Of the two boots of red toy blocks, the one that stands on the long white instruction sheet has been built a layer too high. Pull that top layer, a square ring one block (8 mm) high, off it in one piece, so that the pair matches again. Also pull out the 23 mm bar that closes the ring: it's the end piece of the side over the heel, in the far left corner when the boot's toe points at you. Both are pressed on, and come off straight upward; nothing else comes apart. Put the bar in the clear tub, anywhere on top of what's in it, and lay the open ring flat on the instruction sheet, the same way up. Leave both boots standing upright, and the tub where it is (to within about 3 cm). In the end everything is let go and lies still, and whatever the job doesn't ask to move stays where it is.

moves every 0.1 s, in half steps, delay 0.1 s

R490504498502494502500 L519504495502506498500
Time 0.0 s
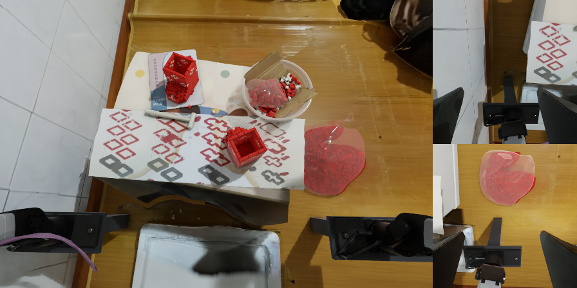C573 R610560298497590544600504500087 L387557299499589546600501501087

R478508496504488503500 L538510491507510497500
R465510493507480505492 L566510486511518494491
R450502493513474506492 L582504476518522491491
R445496490517472507495 L586502475518522491495
R443496489519470508494 L588506474516522489493
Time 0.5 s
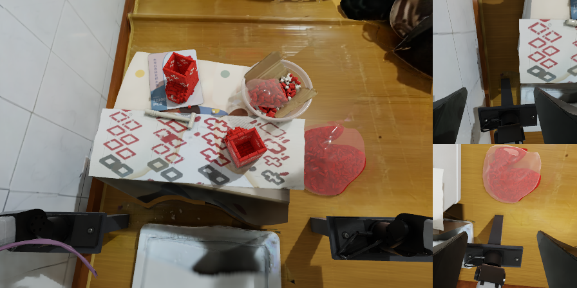C573 R605565297491590542599506508080 L398561296506586550599499490079

R441498489519468510494 L590510476517522487493
R441502489517466509500 L590514476515522486500
R455496492515474509500 L564506481510516490500
R455496492515474509493 L562506481510514490493
R449498493515472509493 L570508483514516490493
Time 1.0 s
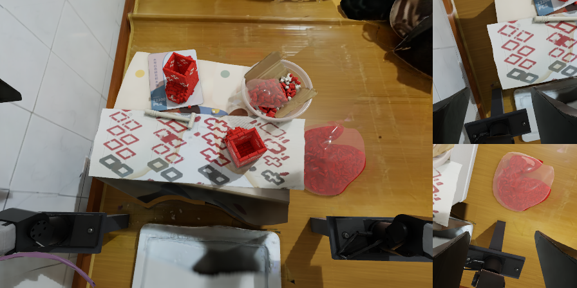C573 R597568295481587545597509523073 L413564293518582555597495476071

R441500489517468509500 L582512474514520490500
R455494492515474509500 L555504480512512492500
R455496492515474509494 L554506484512512492493
R449498493515472509494 L562508485514514492493
R441502487515468509500 L577512478514518492500
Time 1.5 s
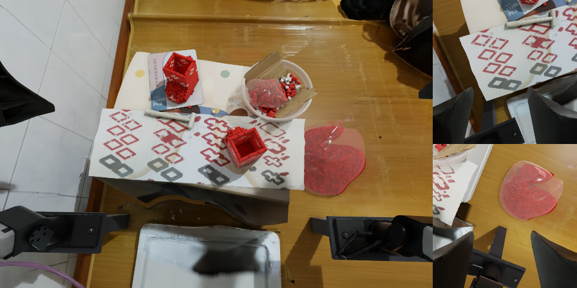C573 R588571294470584545591511539063 L429568289532575557591491460060

R455496490513476508500 L552506483511512494500
R455494490515476509494 L550508483511510494493
R451496491516472511494 L558508484514512492493
R441502487514468511500 L573512479516518493500
R455496488513474508500 L550508485511510496500
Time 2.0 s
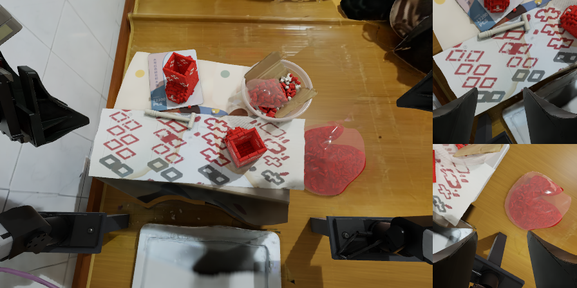C573 R580574293460581544584512553057 L444572284544569557584490447053

R453496489512474510493 L550508485511510496493
R451496489514472511493 L559506487514512492493
R444500486516468511500 L573512481514518490500
R455496488512476510500 L550512485509512496500
R455496488512476510494 L552514485511512498493
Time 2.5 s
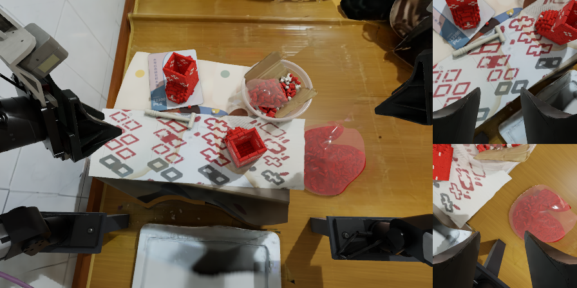C573 R573577291452578541576513564050 L456574281553563556578490438047

R449498489514472511494 L564514485513516494493
R442502483514468511500 L577520482513520494500
R456496484512474510500 L549518487508514499500
R458494486512474510493 L552518485510514500493
R452494487514472511493 L564514485515516495493
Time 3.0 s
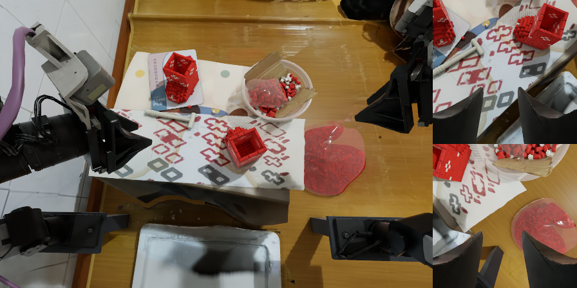C573 R565580290443574537565512575042 L470577277563556553569491428038

R444498484514468513500 L577520480517522495500
R456496484510474510500 L550522485512516502500
R458496484512474510494 L550520485512516502493
R452496487514472513494 L564514483515518497493
R444500482514468513500 L579518478517524495500
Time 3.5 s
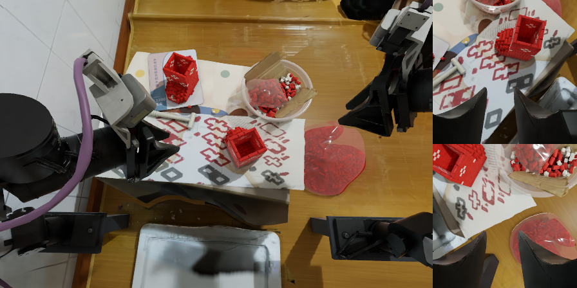C573 R557583288435570531552511585033 L485580274573548549559493420028

R457496482510474510500 L552522483514518501500
R457496482510474510494 L551526487512516502495
R452498485512472512494 L563524487513518498495
R446504484512468512500 L578530484514522499500
R458502484508474510500 L555524486510518500500
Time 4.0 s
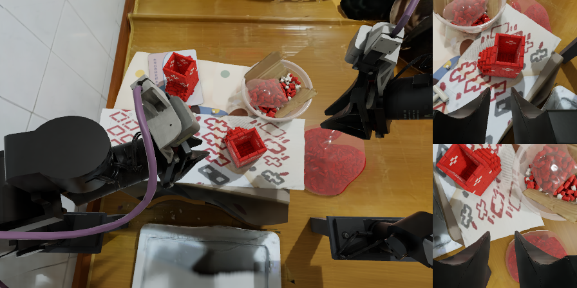C573 R549585287429565526540508591028 L496585272578543545552497414023

R462502485506476509494 L548522493508514499500
R464502487506478509494 L549512497509512498500
R464502487504478509500 L551518497506512499500
R468502488505480507500 L548512495506512499500
R472500489505482507500 L545492496507512493500
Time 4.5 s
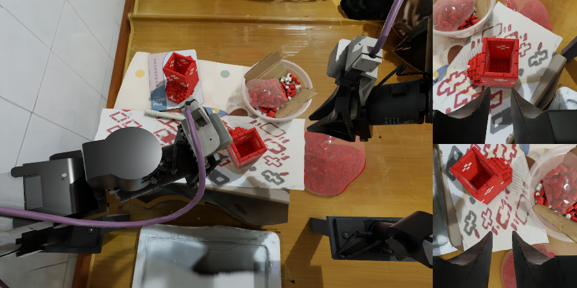C573 R543587285424562519528506596022 L505595273579544543547500412023

R476498489505484507500 L543476496508510491500
R479498492503486507500 L539474497506508491500
R479498492503488507500 L539474497506508491500
R479498492503488507500 L537476499505508493500
R479496490503488507500 L537478499505508493500
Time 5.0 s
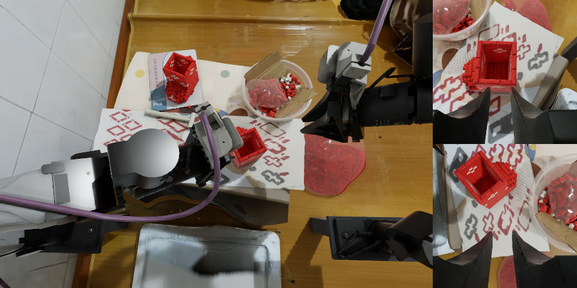C573 R541588285422561516524505597022 L508597273580543542546501411023

R481498492503488507500 L538476501506508491500
R483496493503488507500 L535474500506506491500
R485496491501490504500 L529470499505506493500
R487494492501492504500 L525466498505506493500
R487492494503492505500 L525464498506506491500
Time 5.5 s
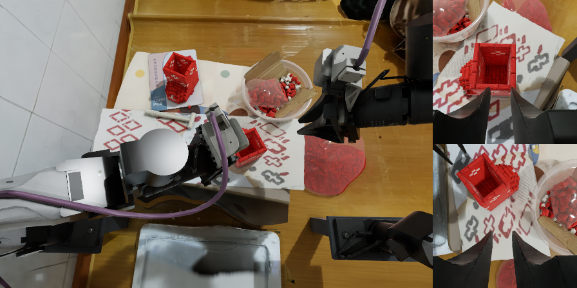C573 R539588284422560514521504598022 L510599274580543541545501411023

R489492494503492505500 L523468496505506493500
R491492494503494505500 L523470496505506493500
R492494497501494504500 L519474495505506495500
R494494497 L513486496503504496500
R496496497 L507494497
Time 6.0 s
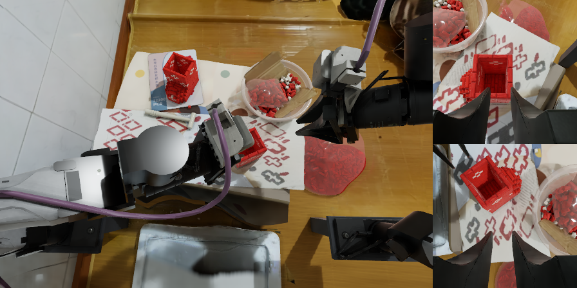C573 R538588284421559513519504598022 L512595274582540541544502410023

hold
hold
hold
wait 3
L506510499
L513520498
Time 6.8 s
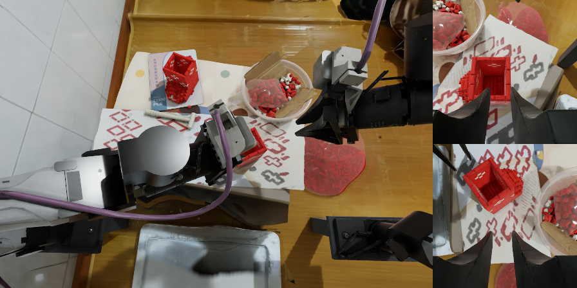C573 R538588283420559512517504598022 L513595273583539540543502410023

L519530497
L517534497
L514526499
L510520502
L505516505498498500500
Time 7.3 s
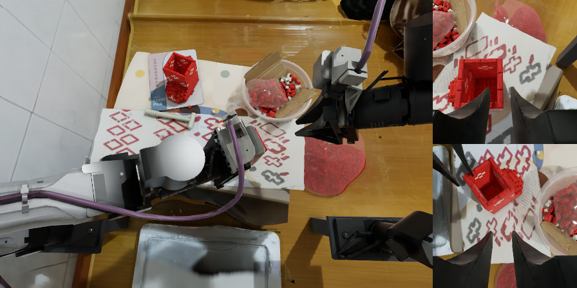C573 R538588283420559512517504598022 L517600272583540538541502409023

L503516505
L503518505
L499516506
L497518506
L497518506
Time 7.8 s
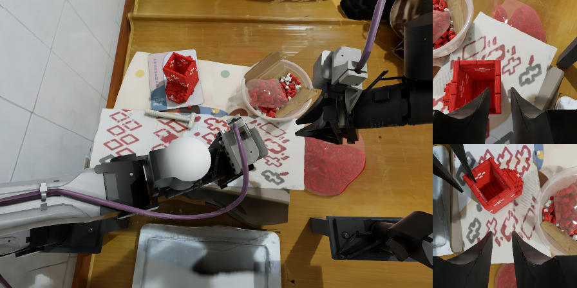C573 R538588283420559512517504598022 L519602272584539538541502409023

L495518505
L493518503
L491514504
L491512502
L491512502
L491512502
L491512502
L491512502
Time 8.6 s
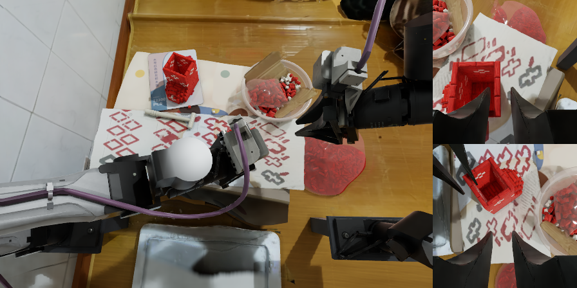C573 R538588283420559512517504598022 L519603272584539538541501409023

L491512502
L492512501
L492512501
L493510503
L495504503
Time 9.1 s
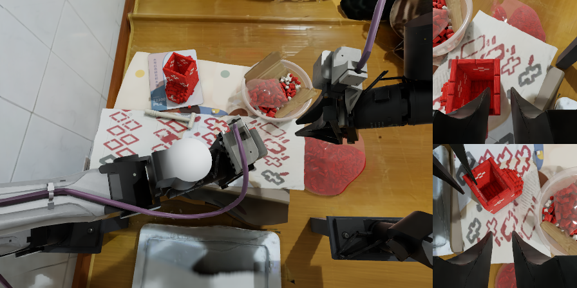C573 R538588283420559512517504598022 L519604272583540538541501409023

L497502504
hold
L497502504502500500494
L497502508502500500494
L497502506500500500479
L497502504500500500482
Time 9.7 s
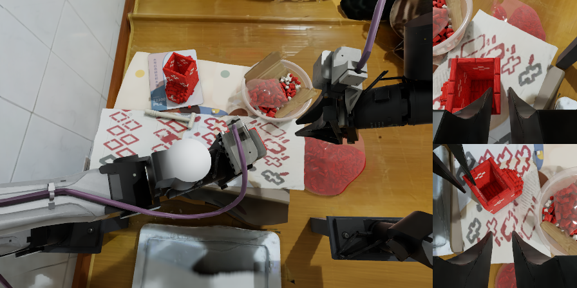C573 R538588283420559512517504598022 L519604272584539539542501409012

L498502502500500500494
L498502500500502500494
L498502500500502502494
R487498502502498502500 L504492503
R474500499502494502500 L509484506
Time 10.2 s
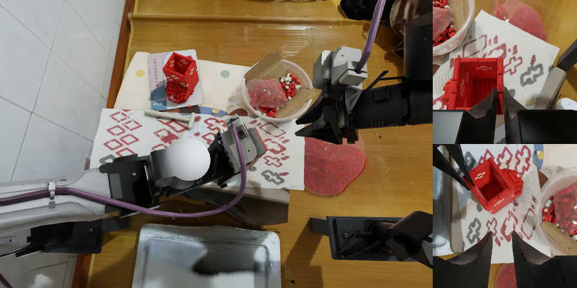C573 R538587283420559512517504598022 L518604273583539539542501409007

R448502496499488504500 L511470506
R430502495497482506500 L513456506
R442502495497486506500 L513454506
R438502493495486505500 L492452509503508494494
R428498491497482508500 L472448509503514492494
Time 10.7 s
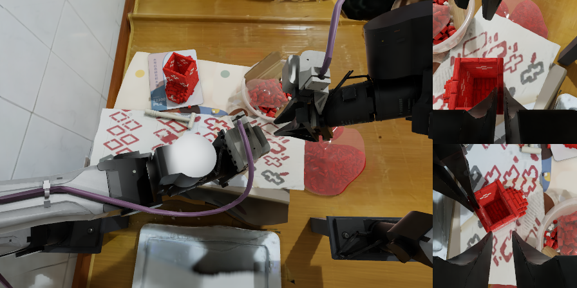C573 R526588283417556504506502600022 L518604273582543538542501409007

R418498491496480509500 L456446508504518491494
R421502487494480509500 L438450505506526491494
R421504485493482507500 L431452499506534491494
R421502485493482507500 L428454495506540489494
R447502488493486505500 L455454490506534489494
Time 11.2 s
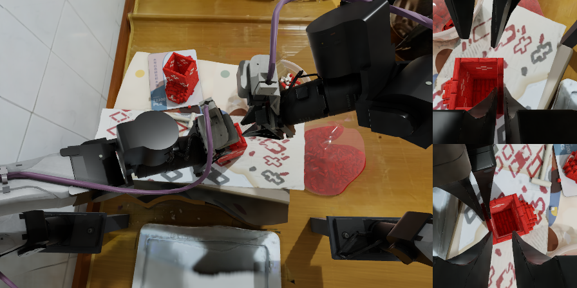C573 R510589283415553494493501600022 L505603277584545530534499406007

R457506488493492505500 L464460485508530489494
R459506490495494505500 L466464486508528489494
R457510488493494503500 L464466487508524489494
R465512490492496501500 L467466492506520489494
R473512493494498501500 L473472493506518491494
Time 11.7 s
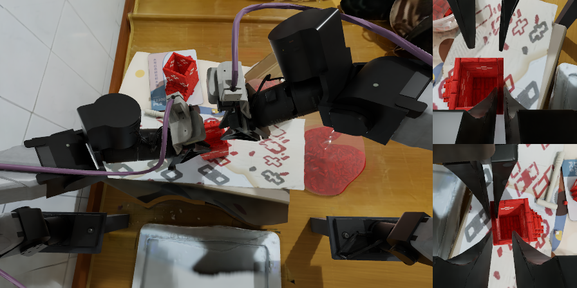C573 R500591282415551488487501599022 L495603277588543519522499402007

R478506496 L479478494505514493494
R482506497 L483482491505512493494
R484506497 L486480489505510493494
R484508497 L485482491505508495494
R484510499 L489476496505508493494
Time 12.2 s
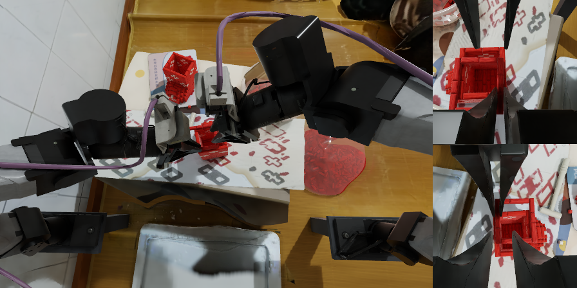C573 R496592280414549486485502599022 L490604277589543515518499402007

R486510501 L488476498506508491494
R489510502 L493476495505508493494
R495506503 L497476493505508493494
R497504504 L501474494505506493494
R497504504 L501474494505506493494
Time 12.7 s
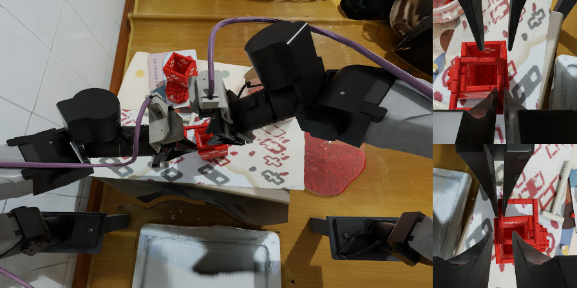C573 R494593280414549485485502599022 L488604277590542514516499401007

R497504504 L501474494505504493494
R499504504 L503474494505504493494
R500504502 L503478496505504495494
L502486498
L502492498
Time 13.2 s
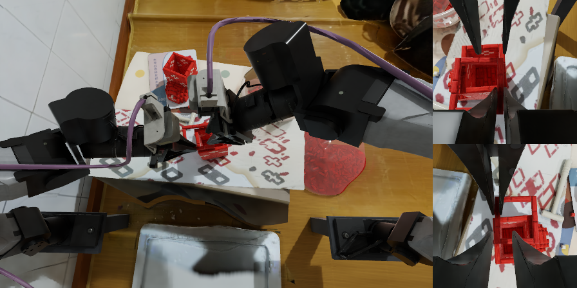C573 R494593280414550486486503599022 L488602277591540514515500401007

L502494500
L502494500
L502496500
L502496502
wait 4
L502498500
L502498502
L502496502
R505506507500496500540 L502498502
R510510512500494500540 L502496502
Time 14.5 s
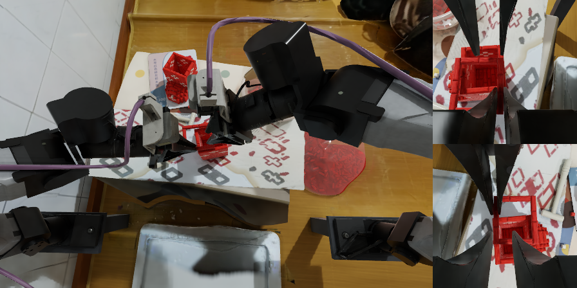C573 R494593280414550486486504599030 L488601277591539513514501401007

R515512519500490500540 L502496502
R518510522500486500526 L502496502
R516516523502486502518 L504496503
R513522519503486505505 L502496502
R506532509501488504500 L502498500
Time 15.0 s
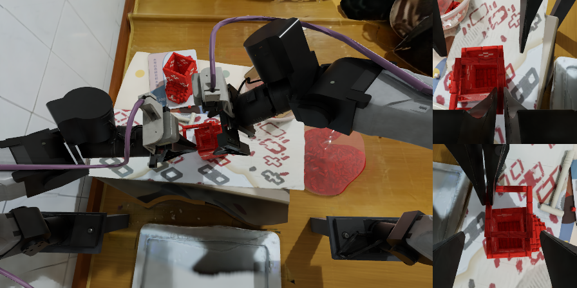C573 R496597284416551483483505598086 L488601277591539513514501401007

R504536503501490504500
R505534497500492502500
R510540492496494499500
R512544490496496497500
R512546490494496497500
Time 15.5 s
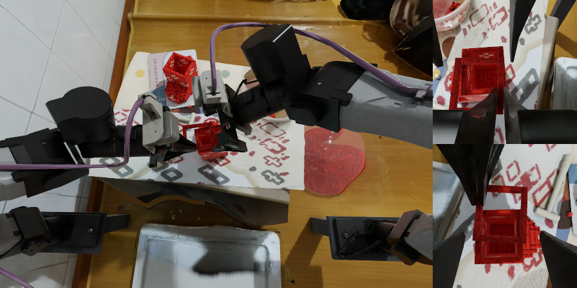C573 R494601286415549482480502598086 L488601277591539513514501401007

R514544488494496497500
R514536488494496497500
R514534488494496497500
R512534488496496497500
R512538488494496497500
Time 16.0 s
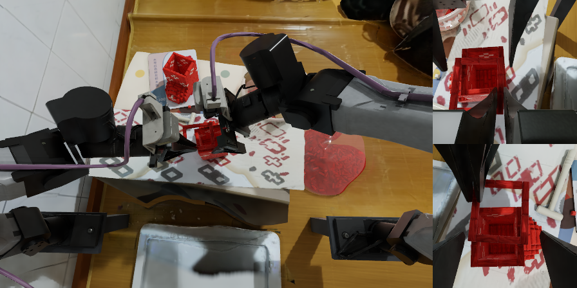C573 R494604286415549482480502598086 L488601277591539513514501401007

R512536488494496497500
R514530488494496497500
R515524486494496497500
R514522488494496497500
R514522488494496497500
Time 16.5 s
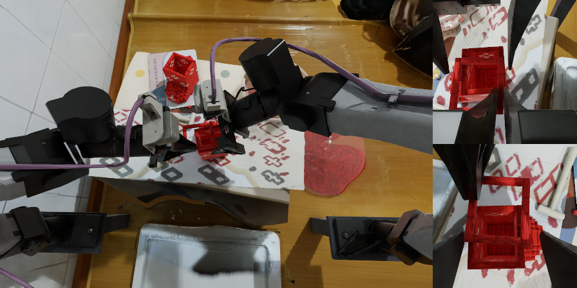C573 R494607286415549481480502598086 L488601277591539513514501401007

R514522488494496497500
R512518490
R507510493
R504504499
R504500501
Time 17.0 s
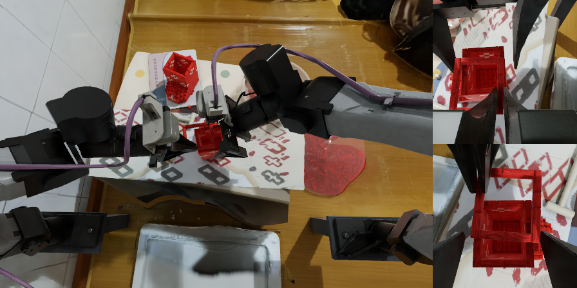C573 R495609284416550479478504597086 L488601277591539514514501401007

hold
hold
hold
hold
R502500500500500500461
R502500500500500500461
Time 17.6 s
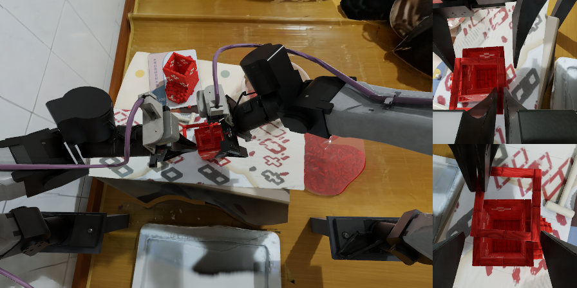C573 R495609284416549479478504597070 L488601277591539514514501401007

R500500500500500500478
R498500498500500500485
R498500498500500500485
R498500498500500500485
R496488497 L502488502
R494478497 L502476502
R515472495500494500490 L504468501
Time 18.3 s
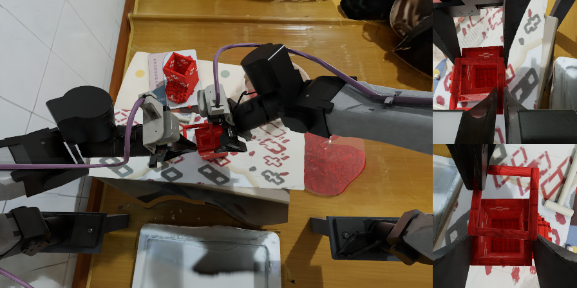C573 R495609285416550479478504597064 L488600277591540513514500401007

R536462494502488500490 L504464501
R559462489501480504490 L504468503
R567462490503478507490 L502478502
R543464496508482512490 L498490498
R537466497510482512490 L498494498
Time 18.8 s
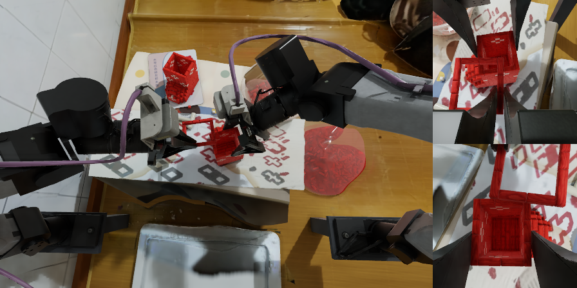C573 R506608282420552469470510595064 L489597277591540514515501401007

R538468495510482512490 L498494498
R541466497510482512490 L500494498
R530466502512486512490
R517474505512490512490
R509480508512492510490
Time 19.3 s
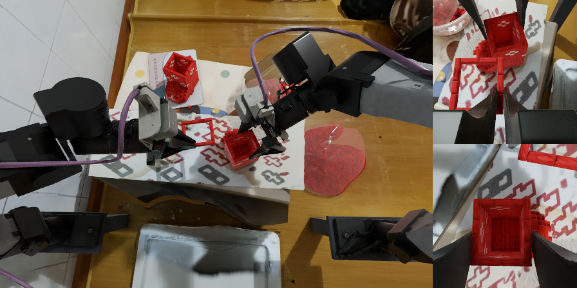C573 R515608280423551461460510591064 L488596277591539514515501401007

R507484507508494510490
R507488505508496510490
R503488505507498507490
R502494502505498507490
R500498502505498505490
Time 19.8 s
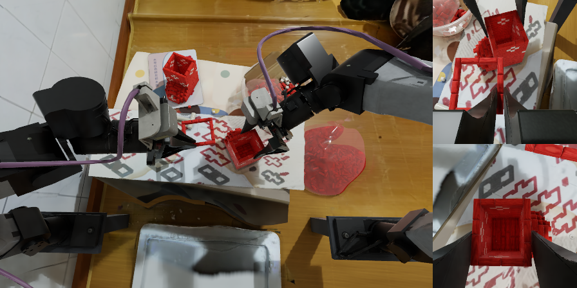C573 R516609280423550460458507590064 L488596277591539514515501401007

R500502502505498505490
hold
hold
R499500504
R499498504
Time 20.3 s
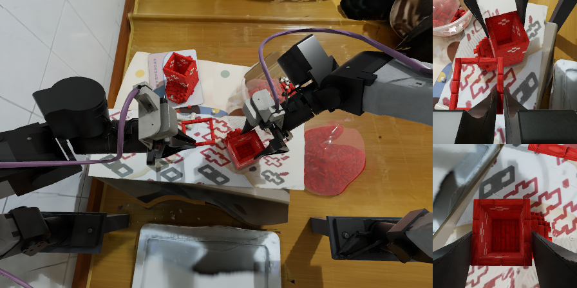C573 R516609280423549459457506590064 L488596277591539514515501401007

R499498506
R499498504
R501498504
R501498504
R501498504
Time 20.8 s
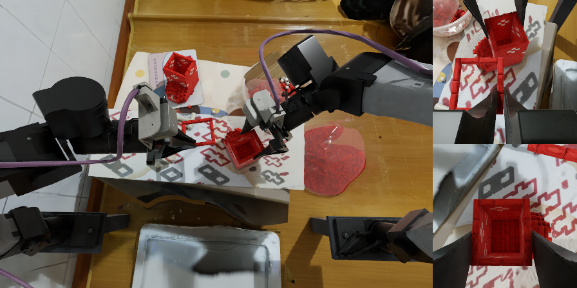C573 R516609280422549460456505590064 L489596277591539514515501401007

R501498504
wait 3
R500498502500502500524
R500498502500502500524
R500498502500502500519
R499496496
R499494496
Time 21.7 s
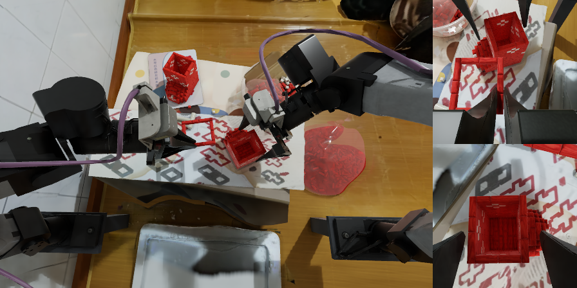C573 R517610281422550461457504590086 L489596277591539514515501401007

R499494496
R497480495
R497466495
R492436497
R486410499
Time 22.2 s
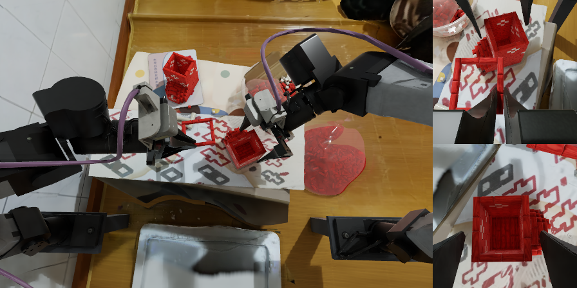C573 R518608279423550460458507590086 L489596277591539514515501401007

R462390507505514505474
R446386508505528505474
R435406500500538502460
R432426495491546496472
R438460495485542491470
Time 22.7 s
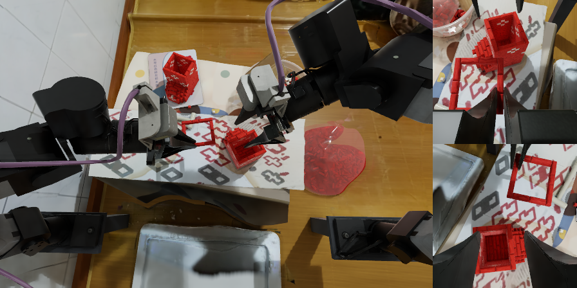C573 R509590281416548473467497594043 L489596277591539514515501401007

R448486496484534489485
R455496504487526492492
R458494508493520495500
R460494509496514497500
R464496510498510498500
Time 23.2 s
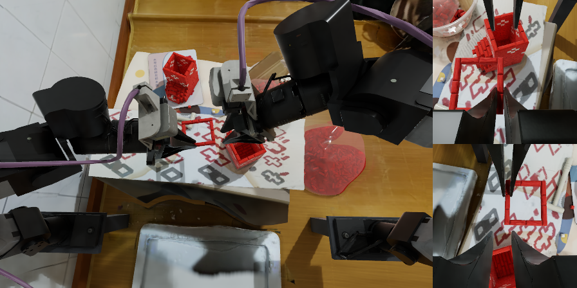C573 R501586278414549484484503599021 L489596277591539514515501401007

R466502510498508498500
R466506510498506498500
R464506510
R464506508
R468504508
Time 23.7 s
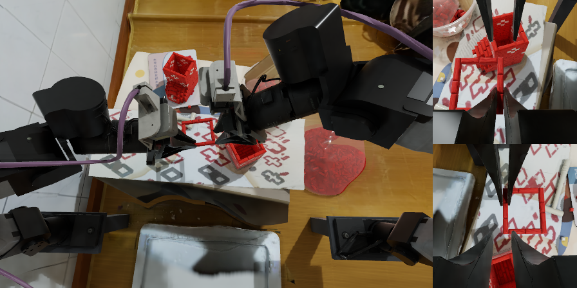C573 R498587278414550486486504599021 L489596277591539514515501401007

R472502507
R476500510
R478498508
R478498508
R478500508
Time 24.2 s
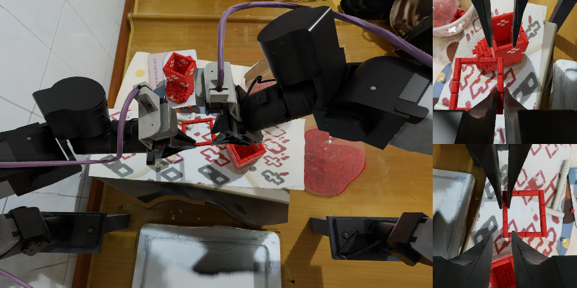C573 R497587278414550487487504599021 L489596277591539514515501401007

R485502505
R491502504
R495498503
R498498502
hold
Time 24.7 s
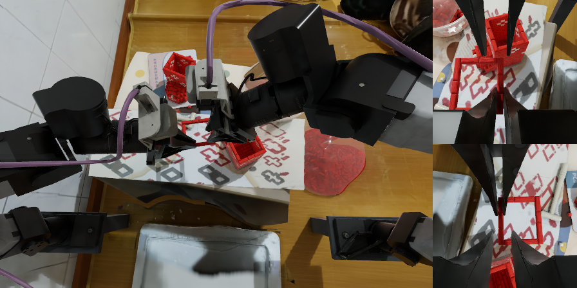C573 R494587279414550487487504599021 L489596277591539514515501401007

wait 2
R498510498
R497518495
R497530495
R501542492497498495500
R506552489495498493500
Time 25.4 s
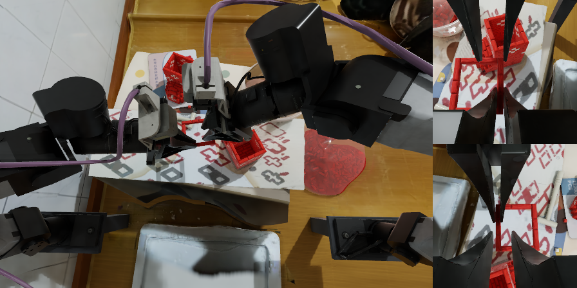C573 R492586280413547488487500599021 L489596277591539514515501401007

R510550488494500491500
R510546488496500491500
R510544492495500493500
R510548492495500493500
R512550490493500493500
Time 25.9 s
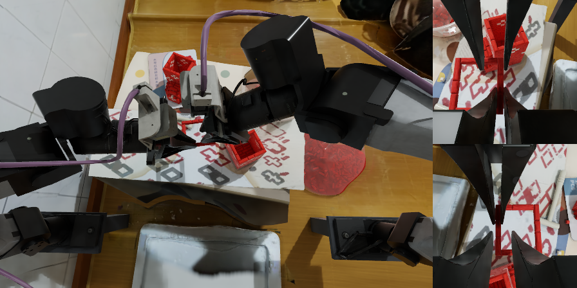C573 R491590280413548488486500599021 L489596277591539514515501401007

R514548490493500493500
R514540490495500493500
R514534490495500493500
R512532490495500493500
R512532490495500493500
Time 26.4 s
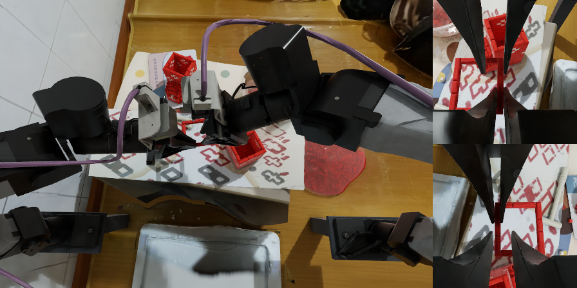C573 R491592280413548487486501599021 L489596277591539514515501401007

R512532490495500493500
R514532490495500493500
R511524494495500495500
R507512497
R502506498
R502504498
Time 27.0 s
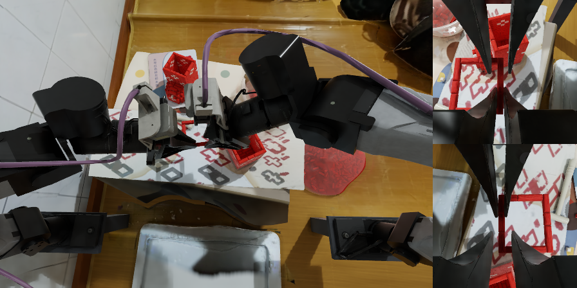C573 R492595278414550487486503599021 L489596277591539514515501401007

hold
hold
R502502498500500500480
R502500500500500500480
R502500500500500498493
R502500500500500498495
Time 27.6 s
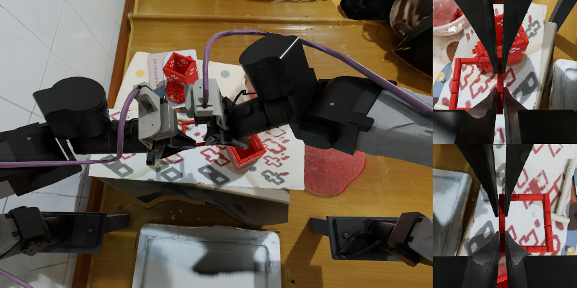C573 R492595278414550486486503599006 L488596277591539514515501401007

R502500500500500498495
R502500500500500500495
R498494500 L498504500
R494488499 L496506499
R488478498 L492514499
R482468499 L488520498
R478458500 L482532499
R474452499 L476540496
R472450499503498507495 L474542495497498506494
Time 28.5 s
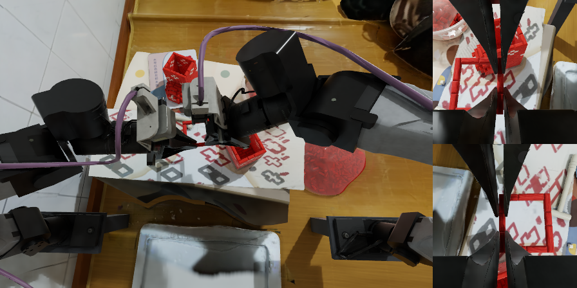C573 R493595278417554486487506599006 L489596277592536513513502401007

R472442499504498509495 L472546495495498507494
R473438501504498511495 L470550497494498509494
R475436502504498513495 L470554497494498509494
R478442500504498511495 L472552495494498509494
R486448499502496509495 L477542494497498508494
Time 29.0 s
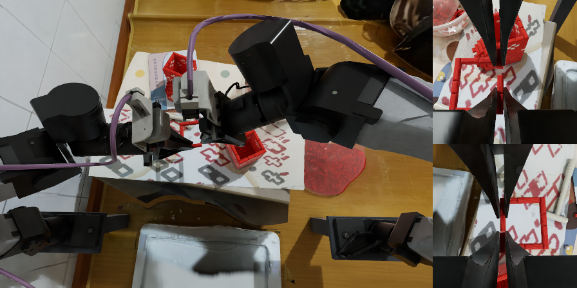C573 R491591278417554487488506599006 L486598277592536514514502401007

R486444499504496511495 L477538494497500508494
R486444501506496511495 L477536494497500506494
R486452499504496511495 L481532494497500506494
R486452501506496511495 L483528491495500505494
R486454501506496511495 L485526493495500505494
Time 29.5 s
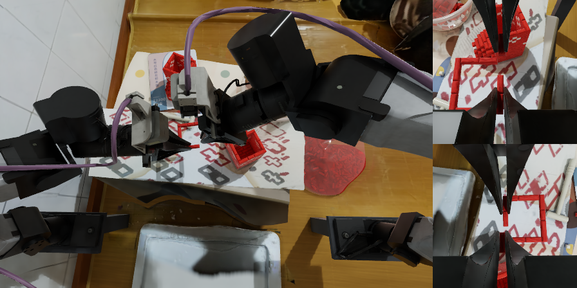C573 R491590278417554486488507599006 L485600277592537514514502401007

R486454501506496511495 L485526493495500505494
R486456501506496511495 L485526493495500505494
R488464500504498511495 L489522494
R492476497503498507495 L493514495
R496482497 L496506497
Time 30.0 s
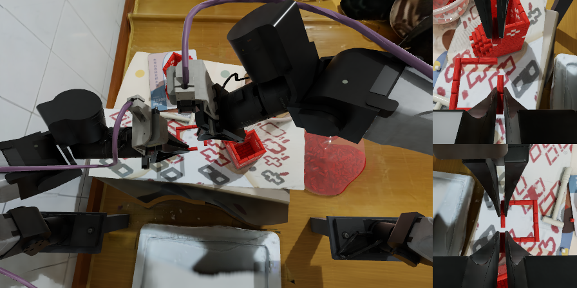C573 R490586278416552486487505599006 L484602276591539513514500401007

R496484499 L498504500
R498488500
R500490500
R500490500
R500492498
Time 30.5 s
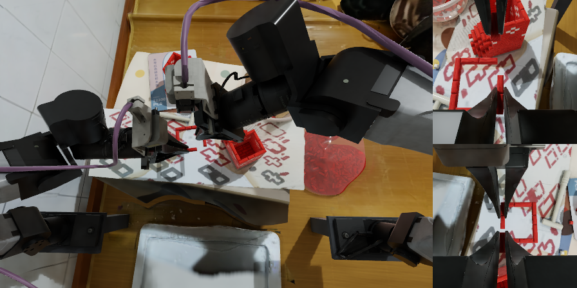C573 R489586278415551486486504599006 L483603276591539513514500401007

R500494498
hold
hold
hold
hold
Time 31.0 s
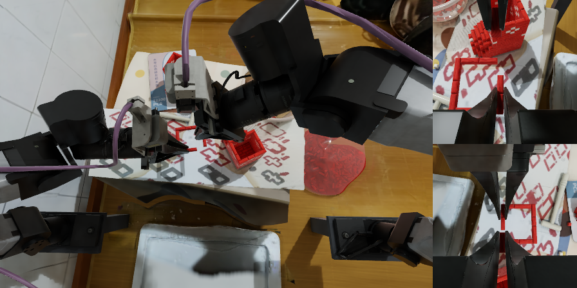C573 R489584278415550486486504599006 L483603276591539513514500401007

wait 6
R514508513499506496495 L500504500
R528512525498510491495 L500508500
R547518543497518485495 L500514500
R564522559495526481495 L502518500
R560518562499526482495 L502520500
R562516562501526482495 L502526500
R565516565502526480495 L502528500
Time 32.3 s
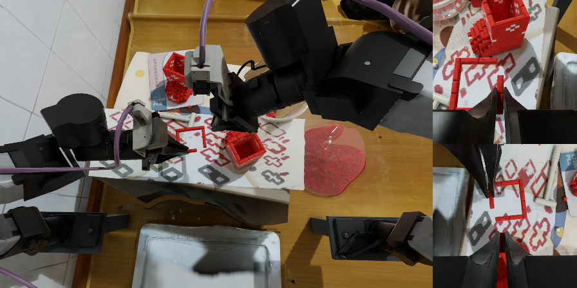C573 R499588285419559493498509600006 L483605276591538513514501401007

R565514569501528482495 L502528500
R566510573503528482495 L502534500
R568512572502528480495 L502536500
R567512569502526480495 L502536498
R566518571502526478495 L502540498
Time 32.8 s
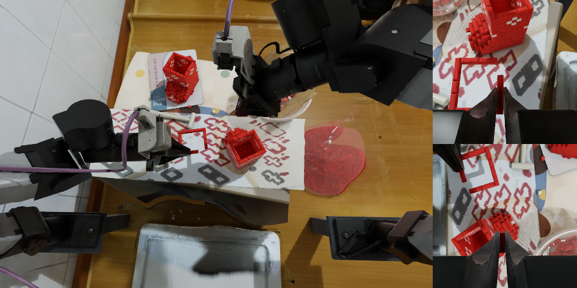C573 R512590296427568505517511598006 L483610276591538513514501401007

R568524572500526478495 L502540500500498502494
R566532571498524475495 L502540500
R568542574497526473495 L500540500
R570548574497526473495 L502538500
R570548570497524473495 L502536500
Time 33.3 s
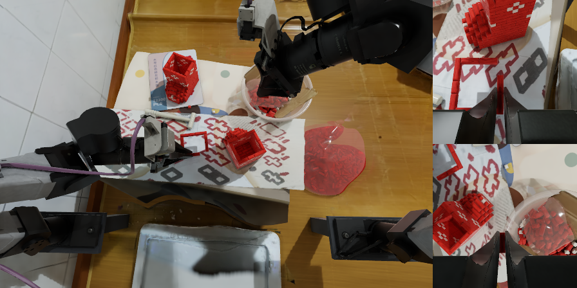C573 R524592307437576516535509593006 L484616276592538513514501401007

R573548568495524473495 L500536500
R574548571495524473495 L500532500
R573550568495524473495 L502530500
R569566566495520475495 L502528500
R560576558496516479495 L502524500
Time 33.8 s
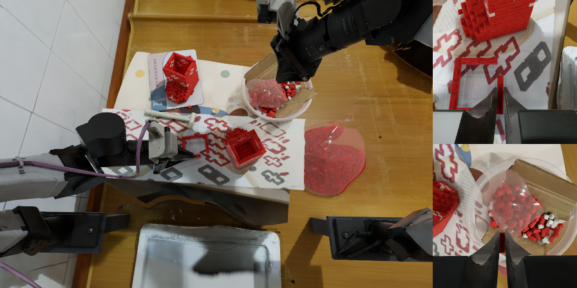C573 R535596318448582523549507587006 L483621276592538513514501401007

R554578549495512481495 L500522500
R542568536495508483495 L502518500
R534570523493504484495 L502518500
R529572520494502487495 L502518500
R528572515494500489495 L502518500
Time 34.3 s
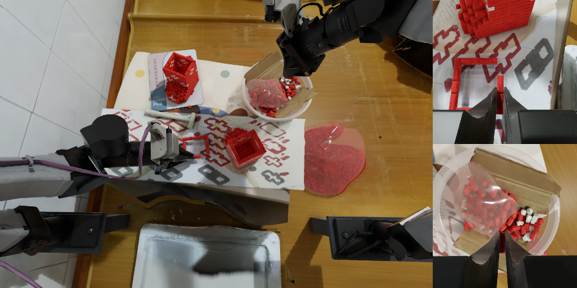C573 R540602326455585527556503583006 L483623276592538513514501401007

R529574507490500488495 L500516500
R528572501488500488495 L500514500
R527570499488500488495 L502512500
R527568499490498490495 L502514500
R526570501490498490495 L502514500
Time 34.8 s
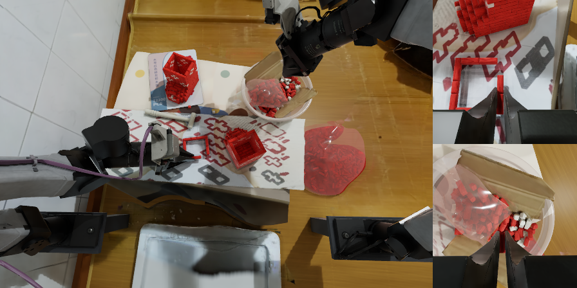C573 R541606328455585528557502582006 L483624276592538513514501401007

R527572499490498490495 L502514500
R523570496488498490495 L502514500
R521562494488498490495 L502512500
R520556493488500490495 L502512500
R520552493489500492495 L502510500
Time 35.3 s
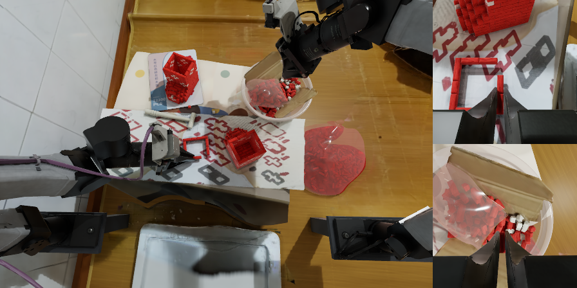C573 R542609329456585528556502583006 L483625276591538513514501401007

R520552493489500492495 L502510500
R520552493490500490495 L502508500
R518544493491498492495 L502504500
R513528494495498495495
R508508499
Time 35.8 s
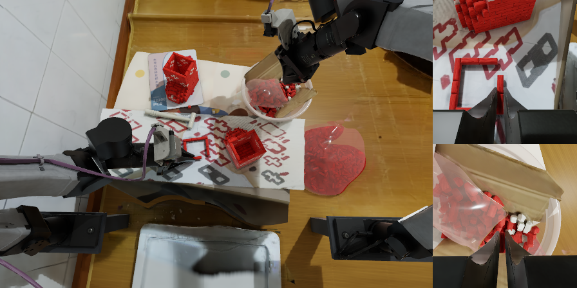C573 R544615328458587525556504583006 L483626276591539514515501401007

hold
hold
hold
R500498500500500500515 L500498500500500498514
R500500500500500500515 L500498500500500498514
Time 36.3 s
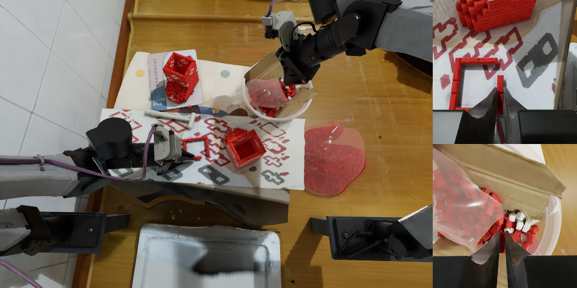C573 R545615328458588524556504583007 L483626277591539514515501401008

R500500500500502500512 L500502498500500500511
L498504498
hold
hold
R496490501 L502494500
R493482503 L506486501
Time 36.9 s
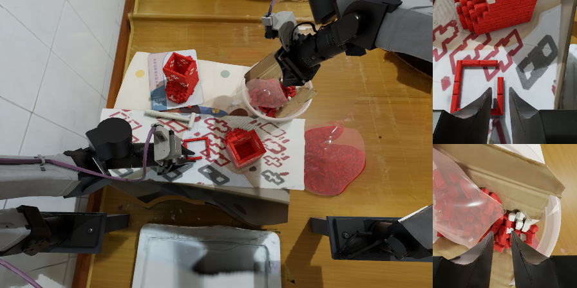C573 R545615328459588524556503583020 L484626276591539514515501401019

R493464505 L508466501
R492444509 L513440506
R496418509506500503507 L504410509505500493507
R504402503506500503507 L501384514508500489507
R510398500508500503516 L497374518513500486517
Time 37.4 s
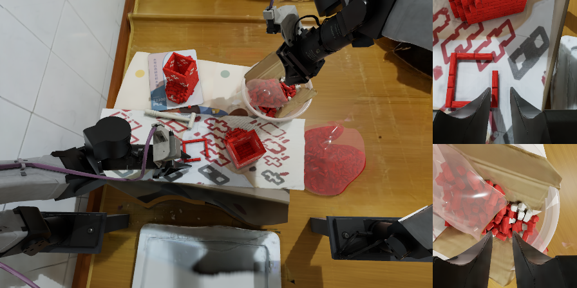C573 R546610326461590520556506583024 L481624273588546512515496401024

R514396503513500506513 L494378519513502484513
R512404502515500507512 L495402517511502486512
R508410501515498507505 L499420516510504488505
R499422506515498507500 L506438513510504488500
R497436508515498507500 L510448514510504488500
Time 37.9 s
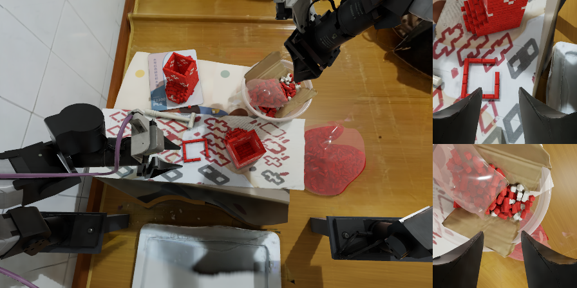C573 R549601325462590519557507582043 L477610274589544514517497401043

R497444506515498507500 L510454514510504490500
R497448504513498506500 L510456514510504490500
R497448504513498506500 L510456514510504490500
R497448504513498506500 L510456514510504490500
R497452504511498506500 L510462510510504492500
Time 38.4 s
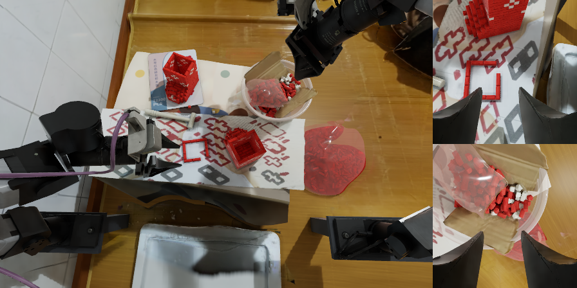C573 R549599325461590521557506582043 L478608274590542514516498401043

R497468504507498505500 L507478505505502495500
R498488502 L502492502
R498504498
R496506497
R496506497
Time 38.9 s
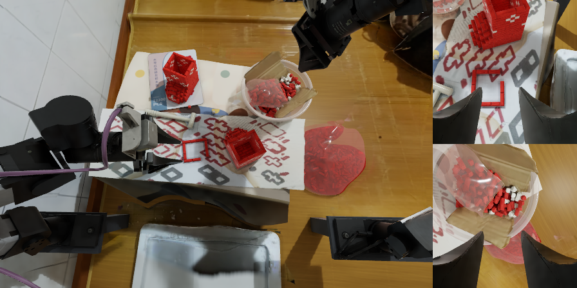C573 R549593326459588525557503582043 L479605275591539514514501401043

R498506498
R498506500
R500506500
R500506500
R500506500
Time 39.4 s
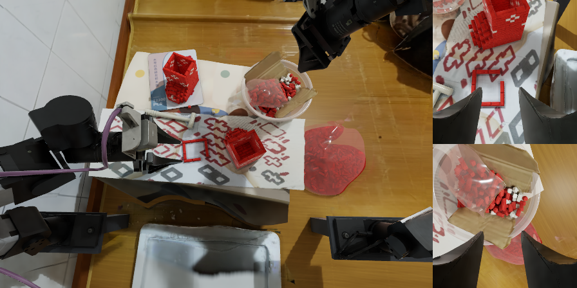C573 R549593326458588525556503583043 L479605275591539514514501401043

R500506500
R500506500
R500506500
R500506500
R500506500
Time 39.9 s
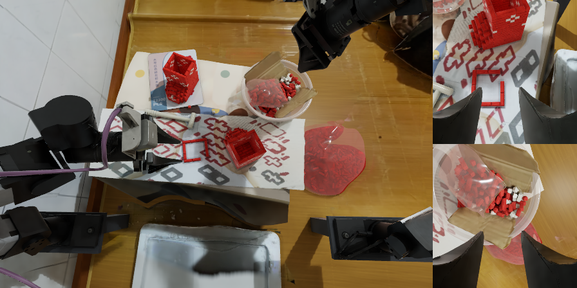C573 R549593326458588525556503583043 L479605275591539514514501401043

R500506500
R500506500
R500506500
R500504500
R500504500
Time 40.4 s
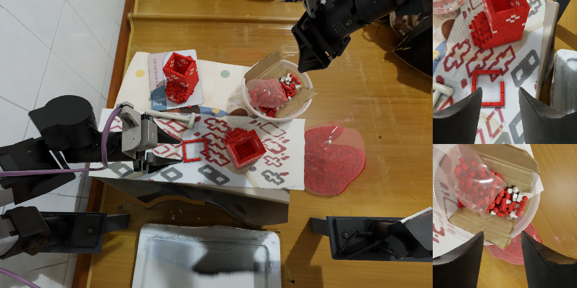C573 R549593326458588525556503583043 L479605275591539514514501401043

R500504500
R500504500
done
